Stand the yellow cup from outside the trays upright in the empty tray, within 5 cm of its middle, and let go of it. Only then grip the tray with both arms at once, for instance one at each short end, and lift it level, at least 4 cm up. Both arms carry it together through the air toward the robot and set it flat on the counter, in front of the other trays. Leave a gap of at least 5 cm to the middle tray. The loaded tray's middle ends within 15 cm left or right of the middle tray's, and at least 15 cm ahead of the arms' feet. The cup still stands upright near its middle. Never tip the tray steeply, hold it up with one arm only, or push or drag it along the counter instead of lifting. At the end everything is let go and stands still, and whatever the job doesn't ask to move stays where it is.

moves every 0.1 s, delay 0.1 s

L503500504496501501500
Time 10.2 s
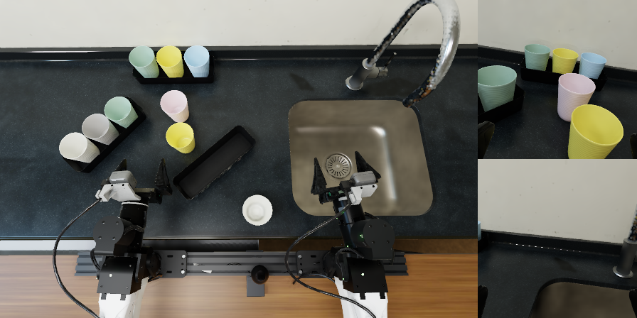C575 R550649289483503599598494517096 L435655289503512599600493497097

L506500508491501501500
L510497515484502502500
L512484520484502503500
L512476524484501503500
L512477525484500503500
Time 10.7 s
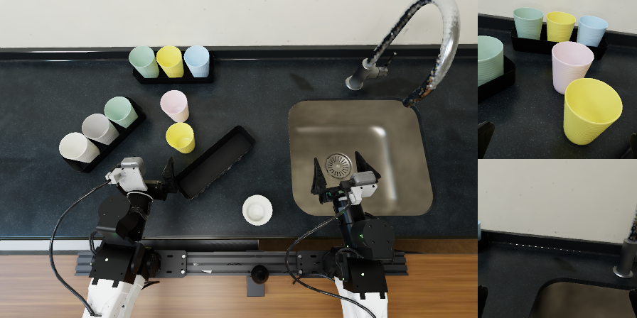C575 R550649289483503599598494517096 L440660294508539592600495493097

L511480525483500503500
L511480527483500503500
L513481528483501503500
L514481529483501503500
L515484529484502502500
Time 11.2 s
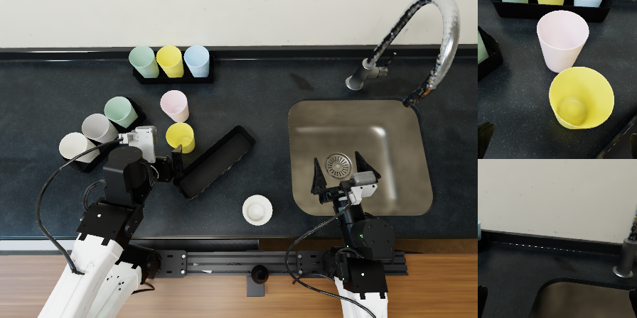C575 R550649289483503599598494517096 L445660301507569572600499491097

L515488530484502502500
L513493527485502502500
L512497523487502501500
L510498519490502500500
L509494515496502499500
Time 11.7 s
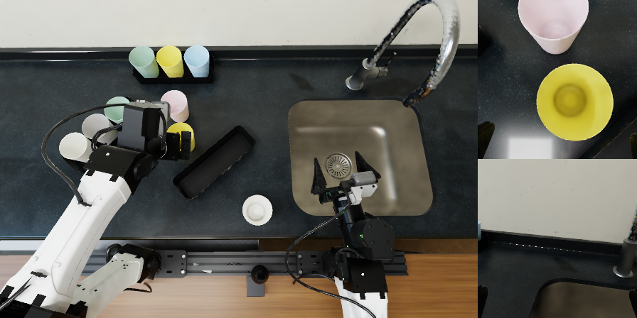C575 R550649289483503599598494517096 L448663307503587548599502490097

L508494513500502498500
L507495511501502498500
L507498511
L507499512500501498500
L507498512
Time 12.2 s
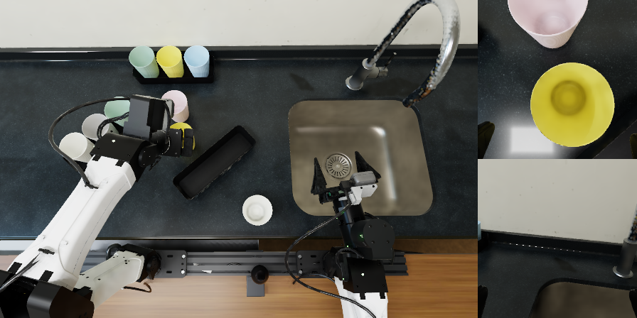C575 R550649289483503599598494517096 L449666308504590544599501489097

L507498513501501498500
L506494513502502498500
L506492513503501498500
L506489513504501498500
L505489513504501498500
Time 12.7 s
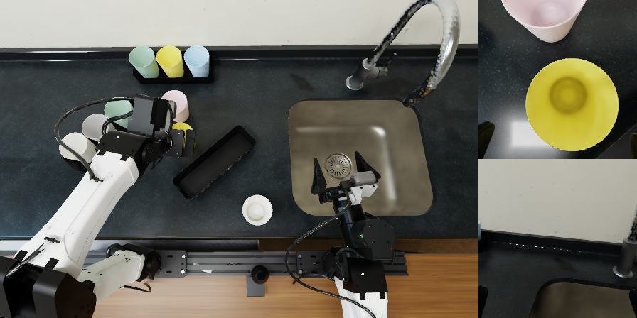C575 R550649289483503599598494517096 L449668308504591542599501489097

L505489513504501498500
L505489513504501498500
L506489513504501498500
L505489513504501498500
L504491510503501499500
L504493508503501499500
L504493508503501499500
L503494508
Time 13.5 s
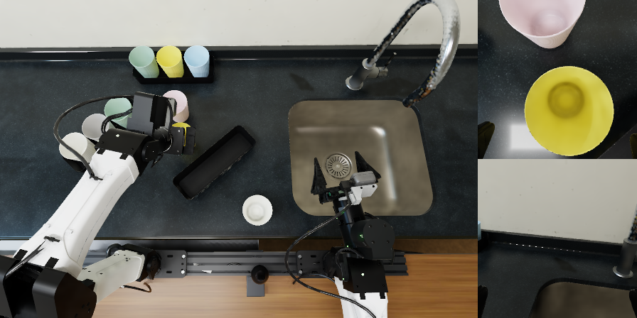C575 R550649289483503599598494517096 L450667310504590543599501489097

L503494507
L503494507
L503494506
L503494506
L503494507
L503494506
L503494506
L503494507
L503494506
L503494506
L503494506
L503494506
L503494506
L504502508
L504512508
L504523504
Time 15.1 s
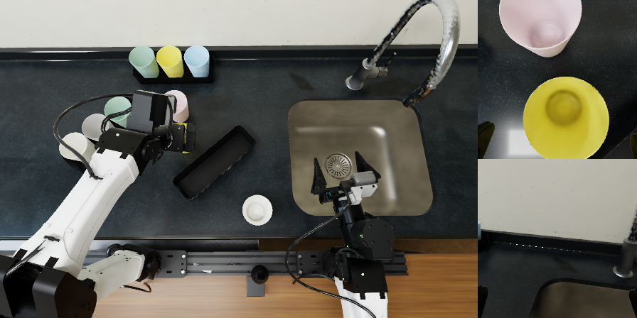C575 R550649289483503599598494517096 L451666313506588547599500489097

L502530499497501501500
L501534493495501501500
L500533491494500501500
L499527490495500501500
L499524490495500501500
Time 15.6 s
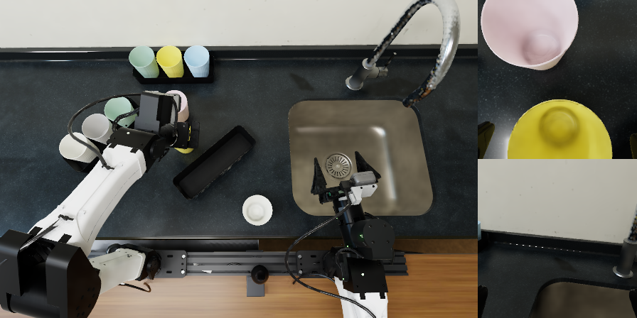C575 R550649289483503599598494517096 L452673316506587549599500489097

L499522490495500501500
L499523490495500501500
L499523490496500501500
L499523490495500501500
L499521489495500501500
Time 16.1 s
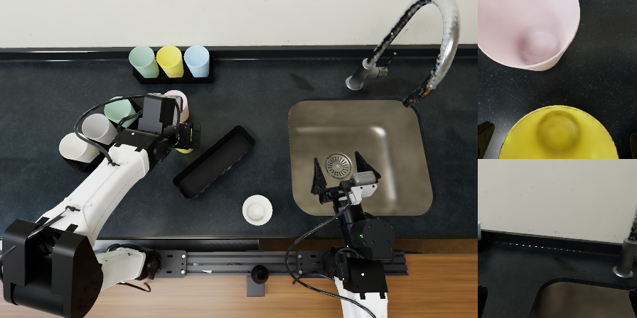C575 R550649289483503599598494517096 L452676317506587549599500489097

L499518489495500501500
L499515489496500501500
L499514489496500501500
L499514488496500501500
L498514488496500501500
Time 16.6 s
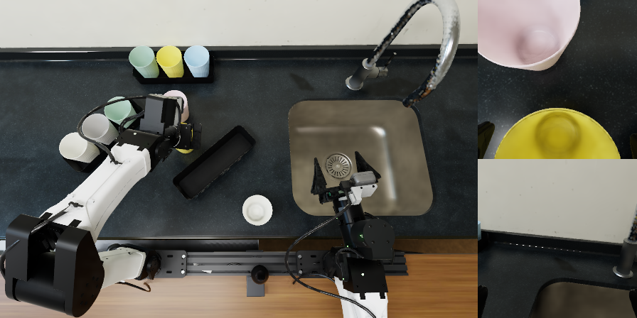C575 R550649289483503599598494517096 L452677317506587548599500488097

L498514488496500501500
L498513489496500501500
L498513489496500501500
L498513489496500501500
L498513489496500501500
L498513489496500501500
L499510492497500501500
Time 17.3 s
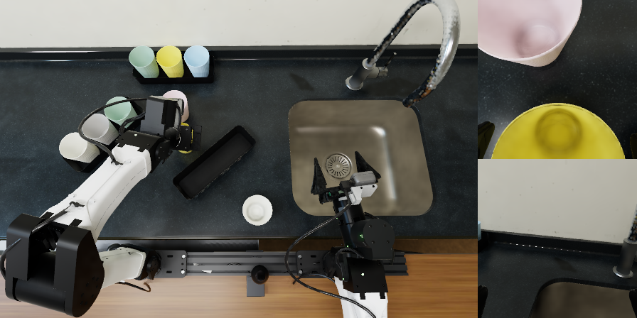C575 R550649289483503599598494517096 L452679316506588547599500488097

L500506495
L500503498
L499502498
L499502498
L499502498
L499502498
L499502498
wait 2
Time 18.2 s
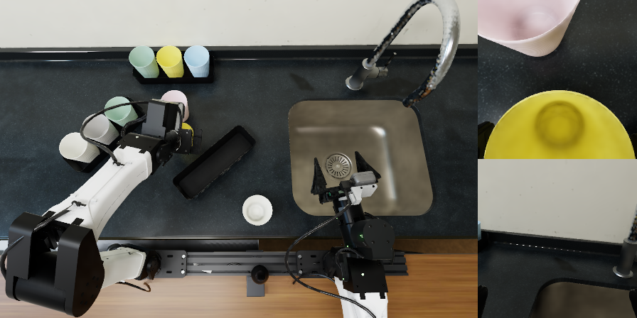C575 R550649289483503599598494517096 L452681314505589545599500488097

hold
L500501500500500500494
L500500500500500500494
L500500500500500500488
L500500501500500500488
L500500501500500500488
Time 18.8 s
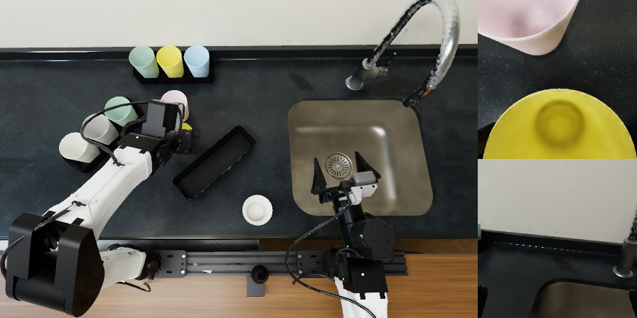C575 R550649289483503599598494517096 L452681314505589545599500488081

L500500501500500500488
L500500501500500500488
L500500501500500500488
L500500501500500500494
L500500501500500500494
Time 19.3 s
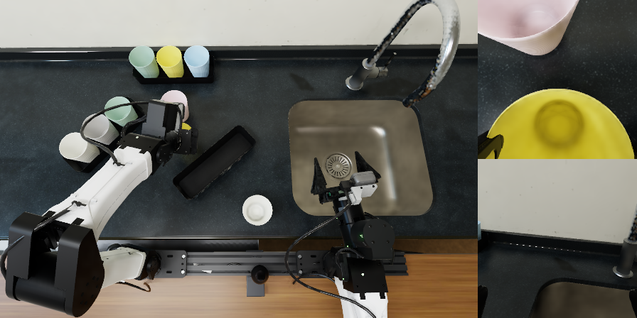C575 R550649289483503599598494517096 L452681314505589545599500488076

L502490506502500499494
L503480512505500498504
L505460511505498499500
L508440509505497499500
L518431500506496498500
L525429492507494498500
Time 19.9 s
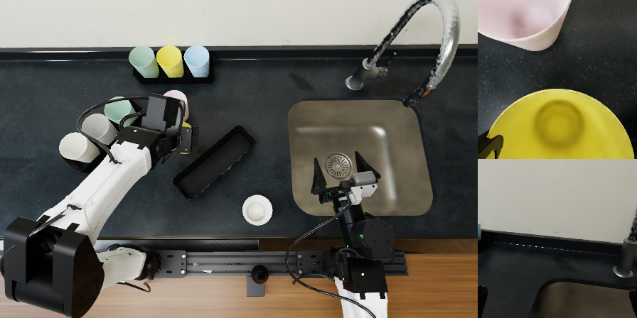C575 R550649289483503599598494517096 L455672313505591541599500488076

L529447485506493499500
L529463484506492499500
L524474485505491500500
L522481487506490499500
L521482491508490499500
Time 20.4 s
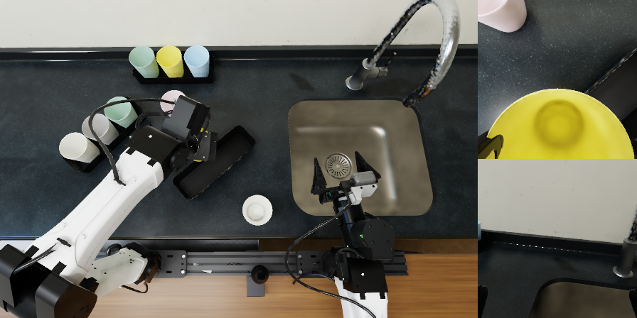C575 R550649289483503599598494517096 L468664302503592539599501490076

L518485493507491499500
L513487494506492499500
L508489497506492499500
L504493499505494500500
L500497501504495500500
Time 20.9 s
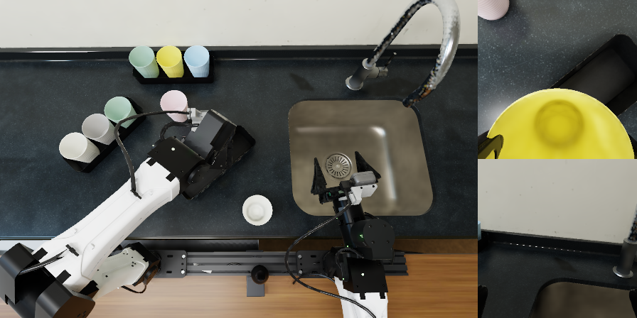C575 R550649289483503599598494517096 L476663298502590543600500495076

L498500502504496500500
L498503501503497501500
L498505499502498502500
L499506499502498502500
L498506499502498502500
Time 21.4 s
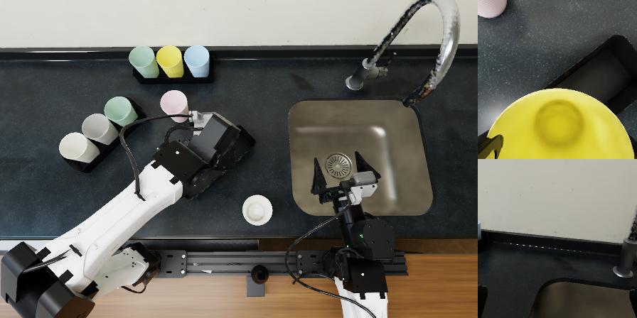C575 R550649289483503599598494517096 L477665298503590544600499496076

L497504500502498502500
L496500501502498501500
L496499502502498501500
L496499501502498501500
L496499501502498501500
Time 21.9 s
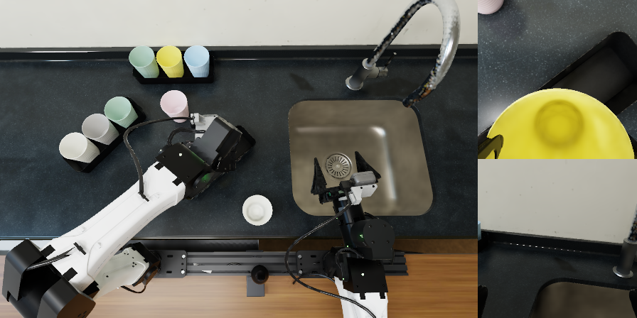C575 R550649289483503599598494517096 L477666298502590544600499496077

L496498501502498502500
L496498502502498501500
L496497502502498501500
L497498502502498501500
L497498502502498501500
L497497502502498501500
L497498502502498502500
L497498502502499502500
L497497502502499502500
L497496502502499501500
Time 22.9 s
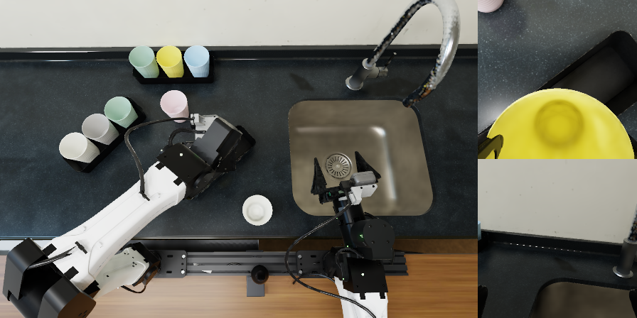C575 R550649289483503599598494517096 L477667298502590544600499497077

L497496502502499501500
L497496502502499501500
L497496502502499501500
L497496502502498501500
L497497502502498501500
L497497502
L498497501
L498497501
L498497501
L498497501
L500502502
L501507503
L503518503
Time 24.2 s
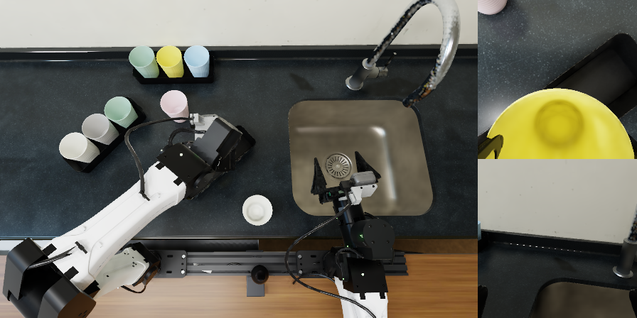C575 R550649289483503599598494517096 L477666299502589546600499498077

L502526501
L500523499
L499519498
L499516499500500500500
L499517499
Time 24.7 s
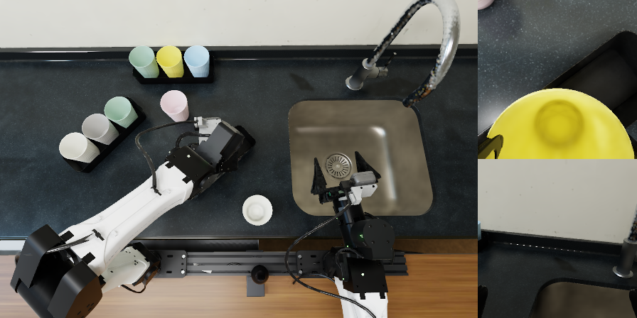C575 R550649289483503599598494517096 L478674300502589546600499498077

L498516498
L498512498
L498511498
L499511499
L499512499
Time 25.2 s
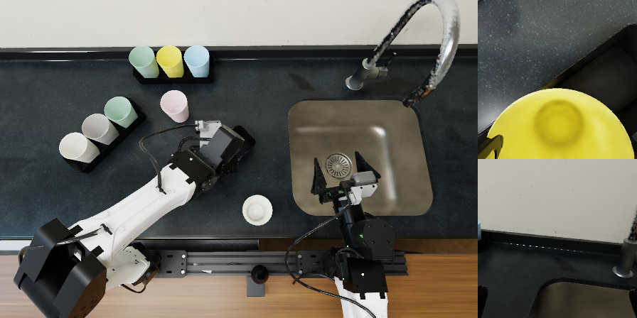C575 R550649289483503599598494517096 L478678300502589546600499498077

L498512498
L498509498
L498506498
L499504499
L499504499
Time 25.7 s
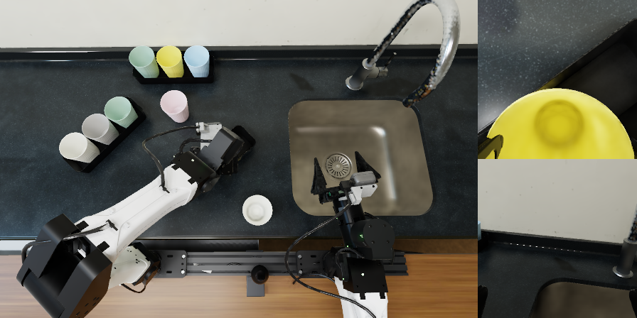C575 R550649289483503599598494517096 L478680300502589546600499498077

L499504499
L499504499
L499504499
L499504499
L498504498
L498504498
L498504498
L498504498
L498504498
R494502503496498499500 L499500499498501501521
R488503507493497498500 L500497500498501501521
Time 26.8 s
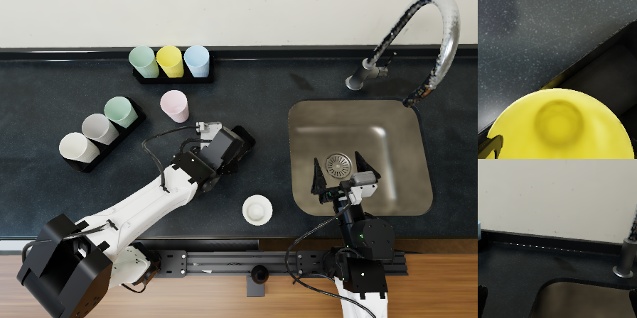C575 R549650289483504598598494517096 L478680300502589546600499498084

R479503512487494495460 L503487503500501499512
R475496515486493494460 L508476508502501497500
R473493518486493493472 L510460510503497495500
R472493519486493493489 L511446512505493494500
R482491514492496495495 L511452512506494493500
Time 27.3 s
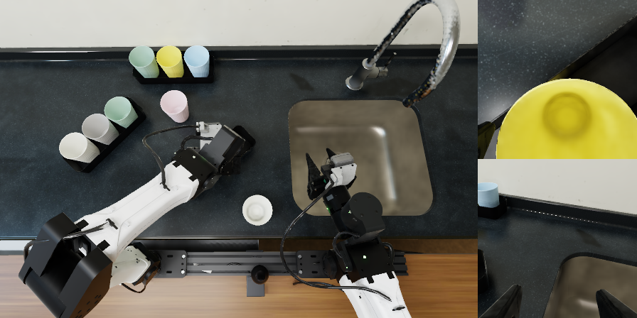C575 R538655295472532591595494531047 L477677298497591541600503500096

R482493514491496495500 L505450508506489492500
R477495515489494494500 L498447501504486493500
R471496519486492493500 L489452493505483493500
R470496519486491493500 L483460487507481492500
R478493515491494496500 L486471489506486493500
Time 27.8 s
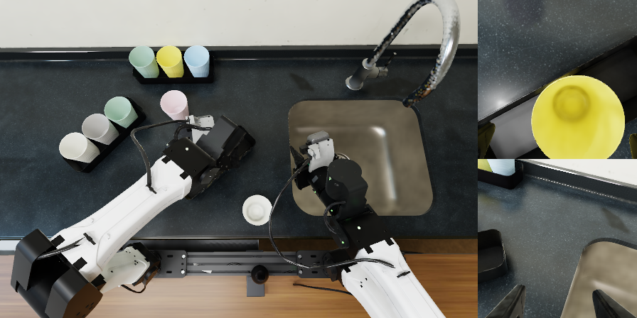C575 R529659300469555577591495541046 L473665295494592540599499516096

R477493514491493496500 L481483484504485495500
R473493515489492496500 L474494477501484497500
R476493514492493497500 L477495480501487498500
R473494515491491498500 L477492482503486496494
R469496515487490497500 L473494479503484496494
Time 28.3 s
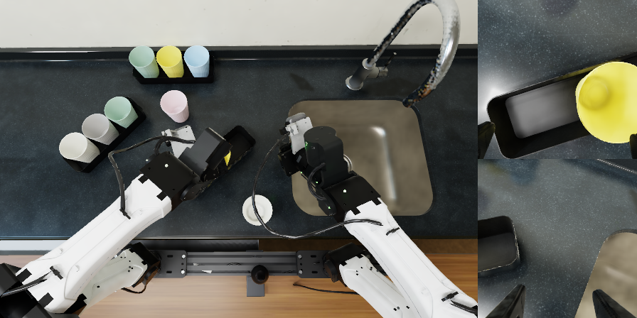C575 R522661304469570564588496547046 L466664288491592539595495532094

R463497519485488496500 L468496473502481496488
R460498519484487497500 L467496473502480496488
R461500519484487497500 L466498475502479495488
R462502518484488497500 L467500476502479495488
R471499513491490499500 L477498484503484496488
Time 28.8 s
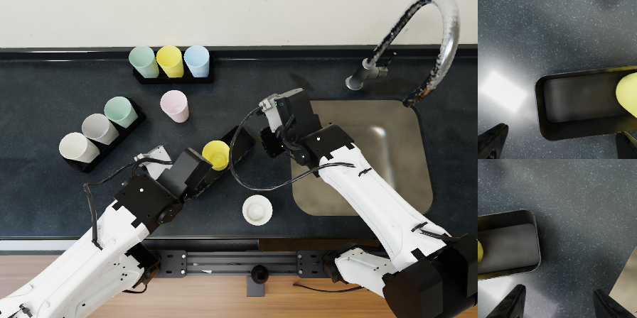C575 R510664311470588536582504558046 L453665276485593535585493553072

R476503511492491500500 L485506490502487497488
R480507508491491500500 L489513494502488498488
R479511509491491500500 L489516495502488498488
R483509505493493500500 L492509498503490498489
R486506504497495501500 L495504501503493498494
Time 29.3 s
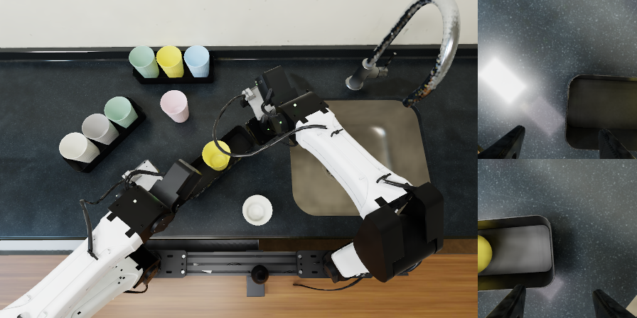C575 R505669315471593521577510563046 L448672271482593532577493564049

R488505504500496502500 L498502504503496498500
R489506504500496502500 L498502504503497499500
R489508504500497502500 L498502503502498499500
R490509503500497502500 L498502503
R490509502500497502500 L499503503
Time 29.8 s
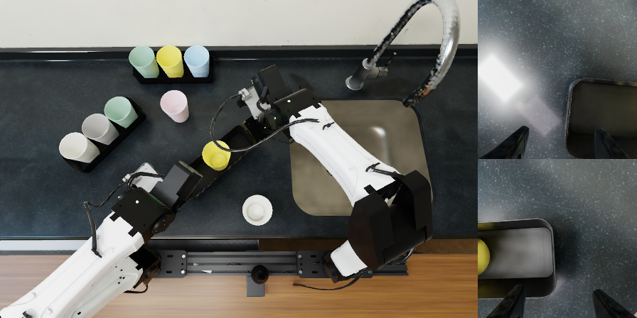C575 R503672316470593521577510563046 L448674272483593533575490566048

R492511500499497502500 L499503502
R493511498498497501500 L499501502
R494510496498497501500 L499499502
R495509495498497500500 L499497502
R495508495498497501500 L499497502
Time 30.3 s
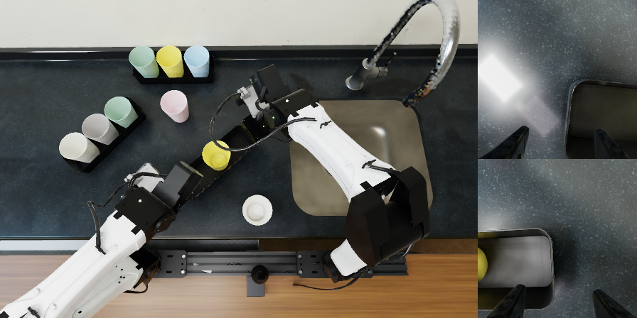C575 R503672318469592522576510564046 L448676272483593532575491566048

R495508495498497500500 L499497502
R495508495498497500500 L499497502
R495508495498497500500 L499497502
R495508495498498500500 L499497502
R495508495498498500500 L499497502
R496507496 L499497502
R497506497 L499497501
R497506497 L500497501
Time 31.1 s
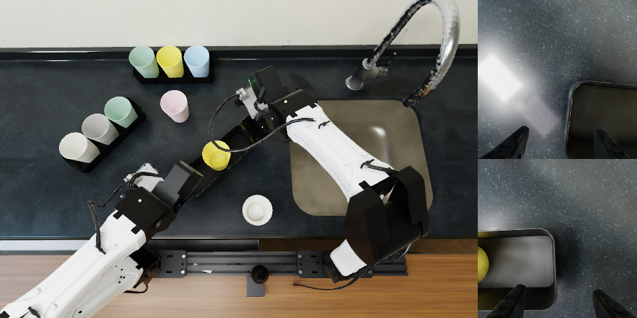C575 R502673317469593522576510564046 L448676273483593532574491566048

R497506497 L500497501
R497506497 L500497501
R498505497 L500497501
R499503498 L500497501
L500497501
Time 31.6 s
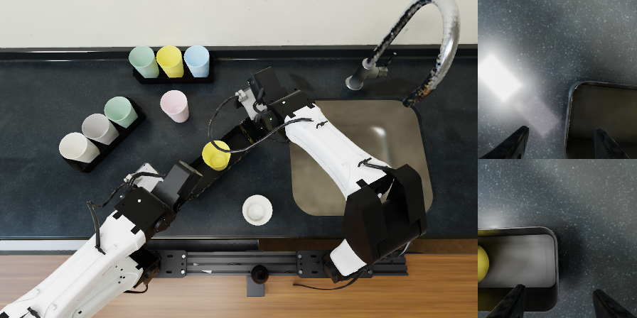C575 R502674316469593520575511565046 L448676273483593533574491566048

L500497501
L500498501
L500498501
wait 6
R499506501 L501505502
R498512502 L502512502
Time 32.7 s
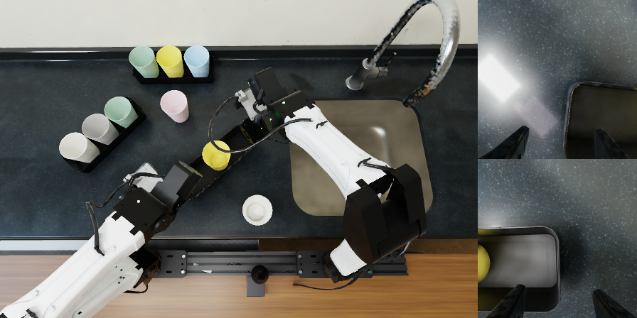C575 R501675317468593521575511565046 L448676273483593534574489566048

R498523503 L502523503
R498528503 L500533499
R499522501 L499528497497500502500
R500518501 L498524496497500502500
R499514503 L499522498
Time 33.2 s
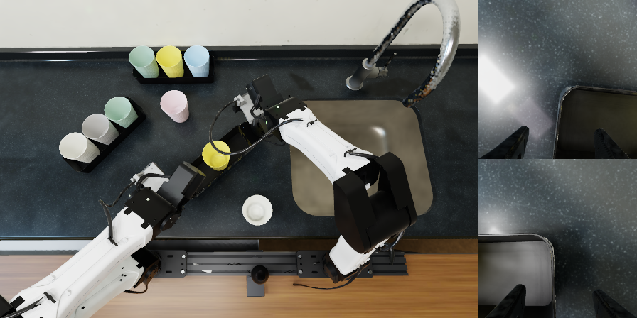C575 R500684318469593520575511565046 L450683276485592536574486566048

R499515503 L499522497497500502500
R500515501 L498520496497500502500
R500511500 L498516496
R500508501 L498515496
R500507501 L498515496
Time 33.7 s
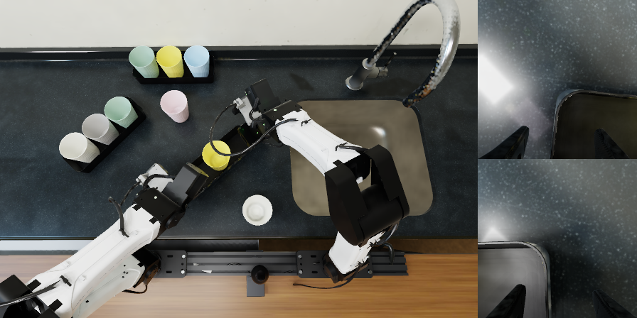C575 R500689319469593520575511565046 L451688276485592536573486567048

R499509501 L498515496497501502500
R500510501 L497515495497501502500
R500508500 L497513495
R500504500500500500486 L497510495498500501494
R500501500500500500486 L497508495498500501494
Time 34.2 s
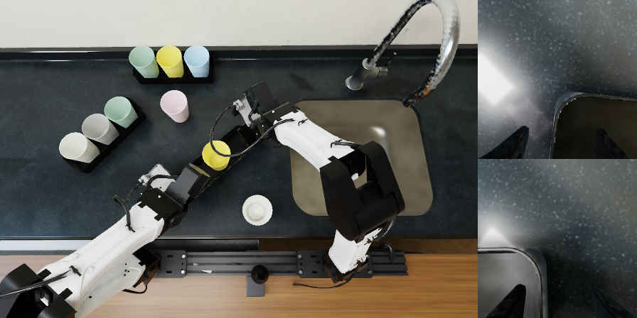C575 R500692319469593520575511565039 L451691277484592536573487567045

R500500500500500500493 L497507495498500501488
L497507495498501501491
L498507495498501501495
L498505496
L499504497
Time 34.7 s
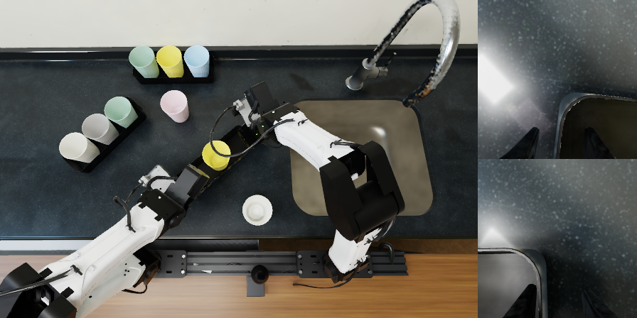C575 R500692319468593521575511565032 L450692276484592535573487567033

L499504497
L499504497
L499504497
L499504497
L499504498
L500502498
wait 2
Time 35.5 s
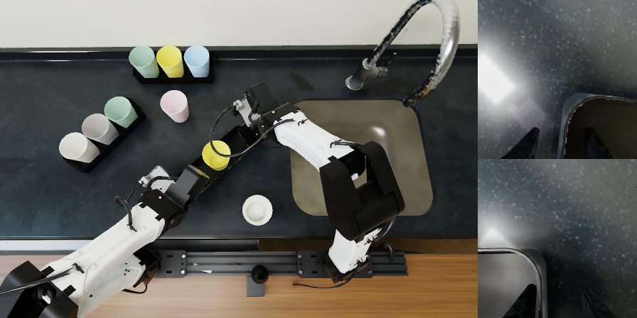C575 R500692319468593521575511565032 L450693276484592535573488567033

hold
R499500499500500500494 L500501499499501500494
R497500498500500500494 L500501499499501500494
R497500498500500500488 L500501499499501500488
R499500499500501500488 L500501499499500500488
R498491504502501501488 L503492503501500499488
R496482509504501502491 L506483507502500498491
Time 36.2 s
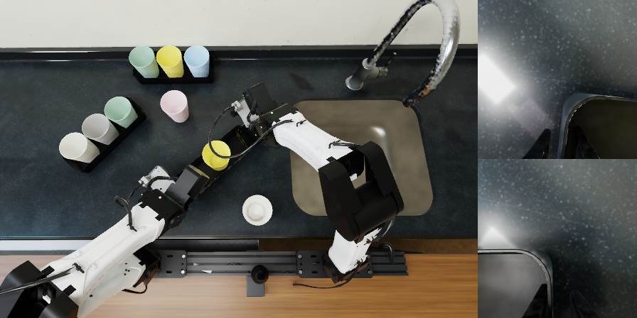C575 R499692319468593520574511566012 L450693276484592535573488567013

R496464510504501502493 L507464509503500497493
R495446510505501502495 L509446513505500496495
R493431510506503503500 L504438512505501496500
R492421508508504503500 L498437510505502497500
R486432499508508502500 L486450507505506497500
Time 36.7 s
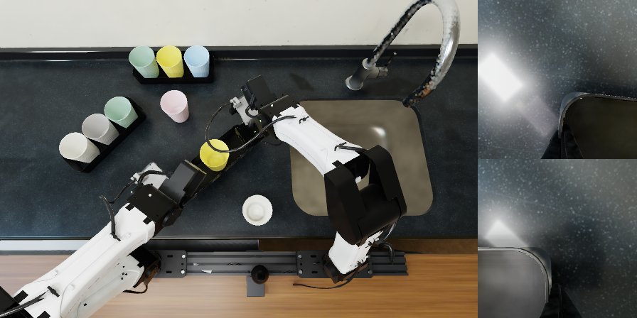C575 R498682317469594515574514565002 L448678274482593531574492566002

R481447490507510501500 L475463503505508497500
R483461489505510501504 L477476501503508498500
R482469487505511501500 L475484500502510498500
R480473484506513501500 L471490500502511498500
R477477479505514501500 L466493497502512498500
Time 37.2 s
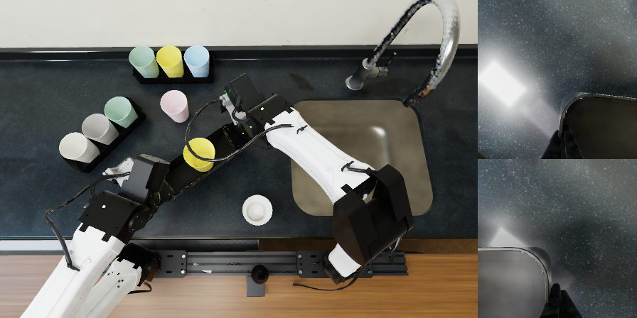C575 R489673310471594519581513557002 L436670273486593534581491558002

R477480477505514500500 L467496497502513498500
R479484477505515500500 L469497498501514498500
R480486478504515500500 L471497499502514498500
R479485478505515501500 L471497500503515498500
R478485478505516501500 L470497501504515498500
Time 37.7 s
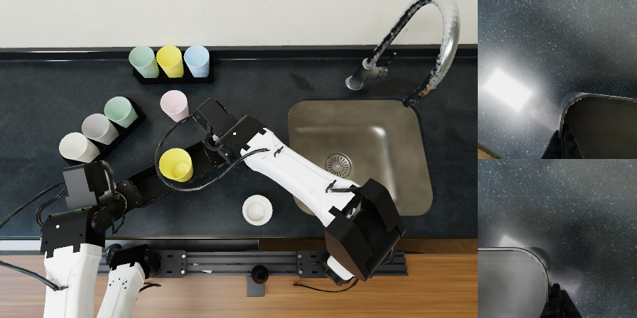C575 R478672299475594523588512546002 L420670270491593535587490548002

R476486477505517501500 L468498503504516498500
R473486476505517501500 L466497503504517499500
R479486486505514501500 L476493506504513500500
R474484488505513503500 L473489508505513502500
R469482487506514503500 L467486509507513502500
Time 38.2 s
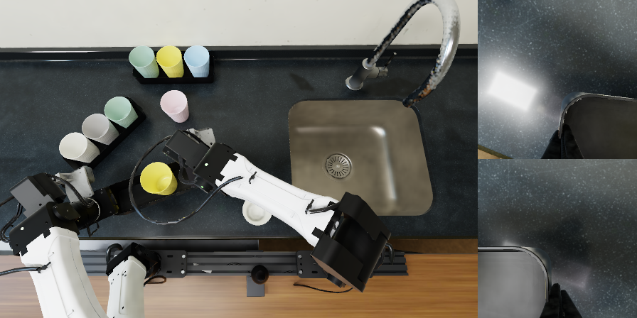C575 R470673288482595526594509533002 L408673267500594533593488535002

R469483488506513503500 L468486509507513502500
R472490489506513503500 L471492509507513502500
R475493492507512504500 L476496509507511502500
R476494494507511504500 L479497510507510502500
R479493497506510504500 L482495510506509502500
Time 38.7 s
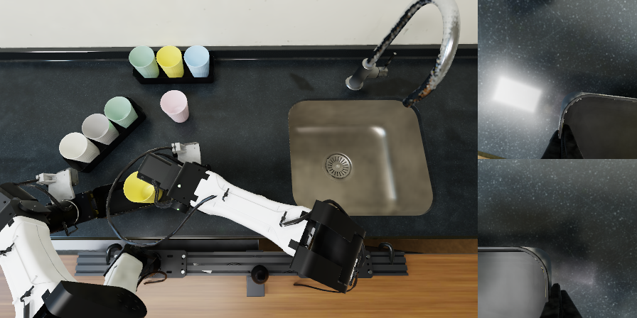C575 R461676279486595528597508522002 L397676265505594533596486524002

R482491502506509504500 L485492511506508502500
R486492505506507503500 L490494511507506502500
R489493507507506503500 L494496512507505501500
R491494508507505503500 L496497511507504501500
R492496508506505503500 L497499510506503501500
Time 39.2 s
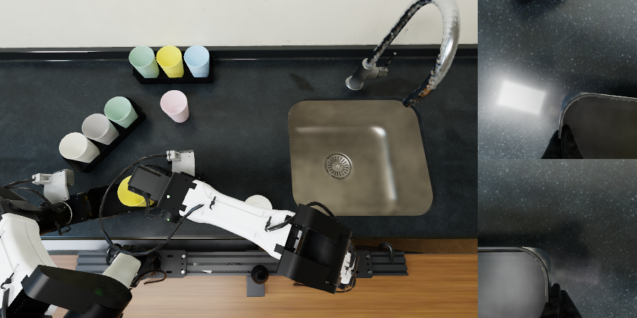C575 R457678277487594530598508518002 L393678266506594534597487520002

R493498507505504503500 L498501509505503500500
R494500506504504502500 L500504507504503500500
R496500505504504502500 L501504506504503499500
R496497505504504502500 L502502505504503499500
R497495505504504502500 L502499505504503499500
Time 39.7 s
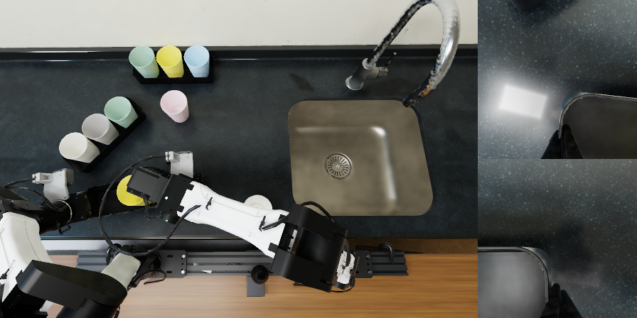C575 R456680277486594531598509517002 L391679267505594535598488519002

R497494506504504502500 L503498506504502499500
R497494506504504502500 L503498506504502499500
R497494506504504502500 L503498506504502499500
R497494506504504502500 L503498506504502499500
R497494506504504502500 L503498506504502499500
R497494506504504502500 L503498506504502499500
R498494506503503502500 L503498505503502499500
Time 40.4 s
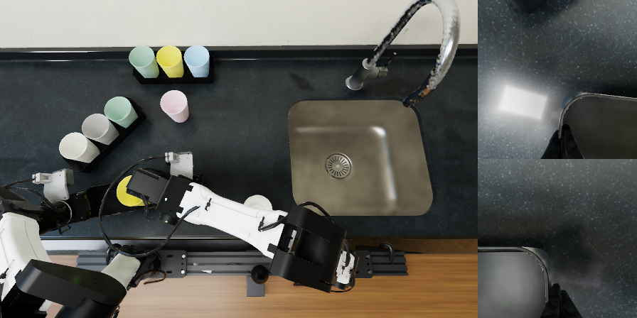C575 R456680277487594533598508517002 L391679267505593536598488518002

R498495505502503502500 L503498504502502499500
R498495505502502502500 L504499503
R498495505502502502500 L503499503
R498495505502502502500 L503499502
R498495504501502502500 L503499502
R498495504501502502500 L503499502
R498495504501502502500 L503499502
R498495504501502502500 L503499502
R498496504501502502500 L503499502
R498495504501502502500 L503499501
R498496504501502502500 L503499501
R498495504501502502500 L503499501
R498496504 L502499501
R498496504 L502499501
R498496504 L502499501
R498496504 L503499501
R499501503 L502504501
R499505503 L501509501
R500515502 L502518500
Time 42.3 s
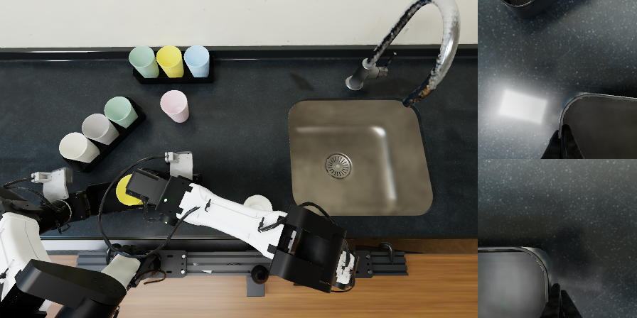C575 R455680278486593535598509516002 L391679269505592539598488517002

R501521500 L503524498
R501517499 L503520496
R502514498 L503518495
R502513498 L502516496
R501514498 L502517496
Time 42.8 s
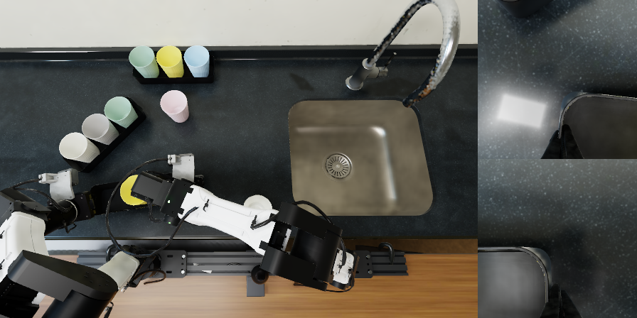C575 R456686279486592536598509516002 L391686269506592539598487516002

R501512498 L502515496
R501509498 L501512495
R502508498 L501512495
R502509498 L501512496
R501510498 L501513496
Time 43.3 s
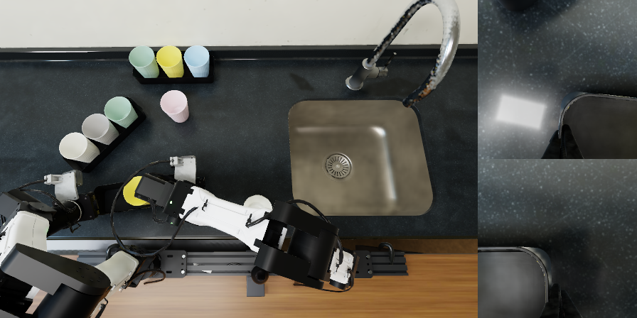C575 R456690278486592536598509515002 L391690270506591540598487515002

R501508498 L501513495497499499500
R502507498 L502512493496499499500
R503506498 L503512492495498499500
R503506498 L503513492495498499500
R503506498 L503512492495498499500
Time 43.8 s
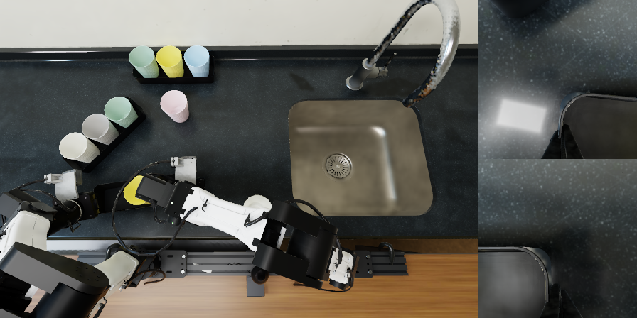C575 R455691279485592536598510514002 L391690270506591542598487514002

R503506498 L503513491495498498500
R503505498 L503512491495498498500
R503505497 L503513491495498498500
R503505497 L504513491494498498500
R503504497 L504512491494498498500
R503504498 L504512491494497498500
R503504498 L503512490494497498500
R503504498 L503512490494497498500
R503504498 L503512490494497498500
R503504498 L503512491494497498500
R503504497 L503512491494497498500
R502504497 L503512490494497498500
R502503497 L503512490494497498500
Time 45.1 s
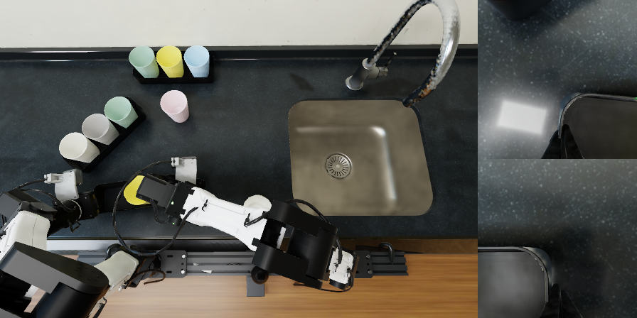C575 R455691279485592536598511514002 L390690271506591542598488513002

R502503497 L503512490494497498500
R501500499499500499539 L502505495497499499539
R500498500500500500539 L500498500500500500539
R500497500500500500520 L498495502501500501521
R501498500 L497495502
R500489501501499501500 L492487504501499504500
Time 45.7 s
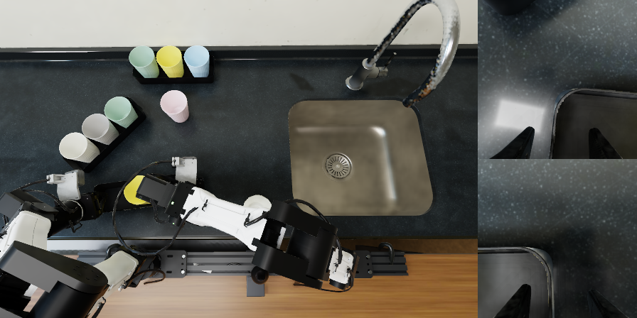C575 R455691279484592536599512512040 L392690270508590542598486512040

R498480501502498503500 L487479506502499506500
R495464502503498507500 L484463507502498507500
R493449503505498510500 L481449508503498507500
R492435503506498513500 L484441506502498507500
R493432503507498514500 L488440504502498505500
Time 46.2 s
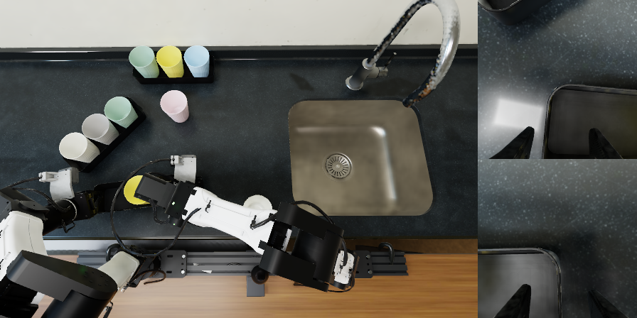C575 R453683279478589539597519512040 L392679271509590542598485512040

R496441502506498512500 L491448503501498504500
R499451501505498509500 L492457502501499504500
R500466500503498506500 L491471502501498505500
R501477500503498503500 L490481503501498505500
R501483500502498502500 L491486503501498505500
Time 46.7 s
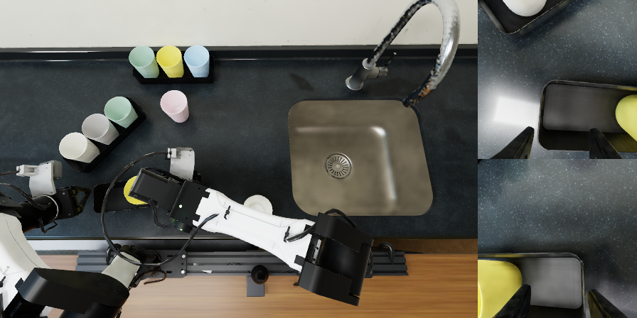C575 R452670280469585542595529513040 L393667270510591541598484512040

R501483500502498502500 L491487502501498505500
R501483500502498502500 L491488502501498505500
R501483500502498502500 L491488502501498505500
R501483500502498502500 L491488502501498504500
R501484500502498502500 L491488502501498504500
R501485500 L491488502501498505500
R501490499 L491488502501498505500
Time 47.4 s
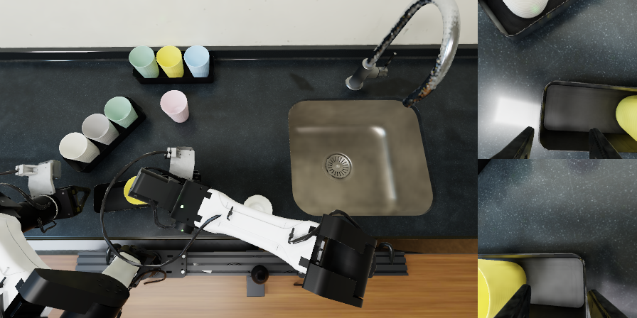C575 R451667280467584543594531513040 L392667270510591541598484512040

R502495499 L491488502501498504500
R502496500 L491488502501498504500
R502496499 L491488502501498505500
R502496499 L491488502501498505500
R502496499 L491488502501498504500
R502496500 L491488502501498504500
R502496500 L491488502501498505500
R502497499 L491488502501498505500
R501497499 L491488502501498504500
R502498499 L491488502501498504500
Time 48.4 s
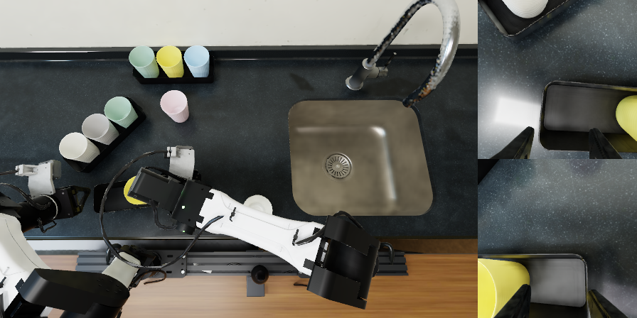C575 R451666280466583543594531514040 L392667270510591541598484512040

R502498500 L491488502501498505500
R502498499 L491488502501498505500
R502498499 L491488502501498504500
R502498499 L491488502501498504500
R502498499 L491488502501498505500
R502498499 L491488502501498505500
R502499499 L491488502501498504500
R502500500 L491488502501498504500
L491488502501498505500
R501502500 L491488502501498505500
L491488502501498504500
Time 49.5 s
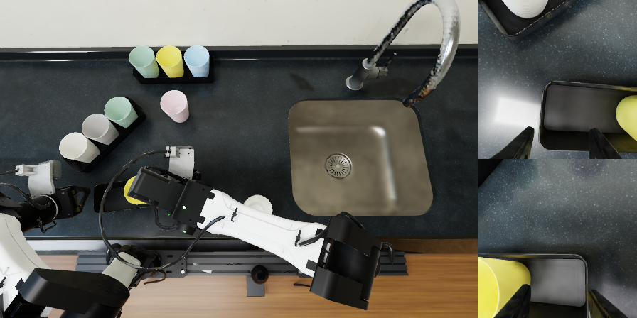C575 R452665280466583544594531515040 L392667270510591541598484512040

L491488502501498504500
L491488502501498505500
L491488502501498505500
L491488502501498504500
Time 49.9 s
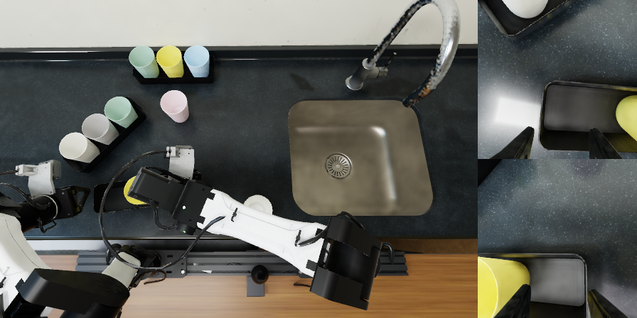C575 R452665280466583543594531515040 L392667270510591541598484511040

done
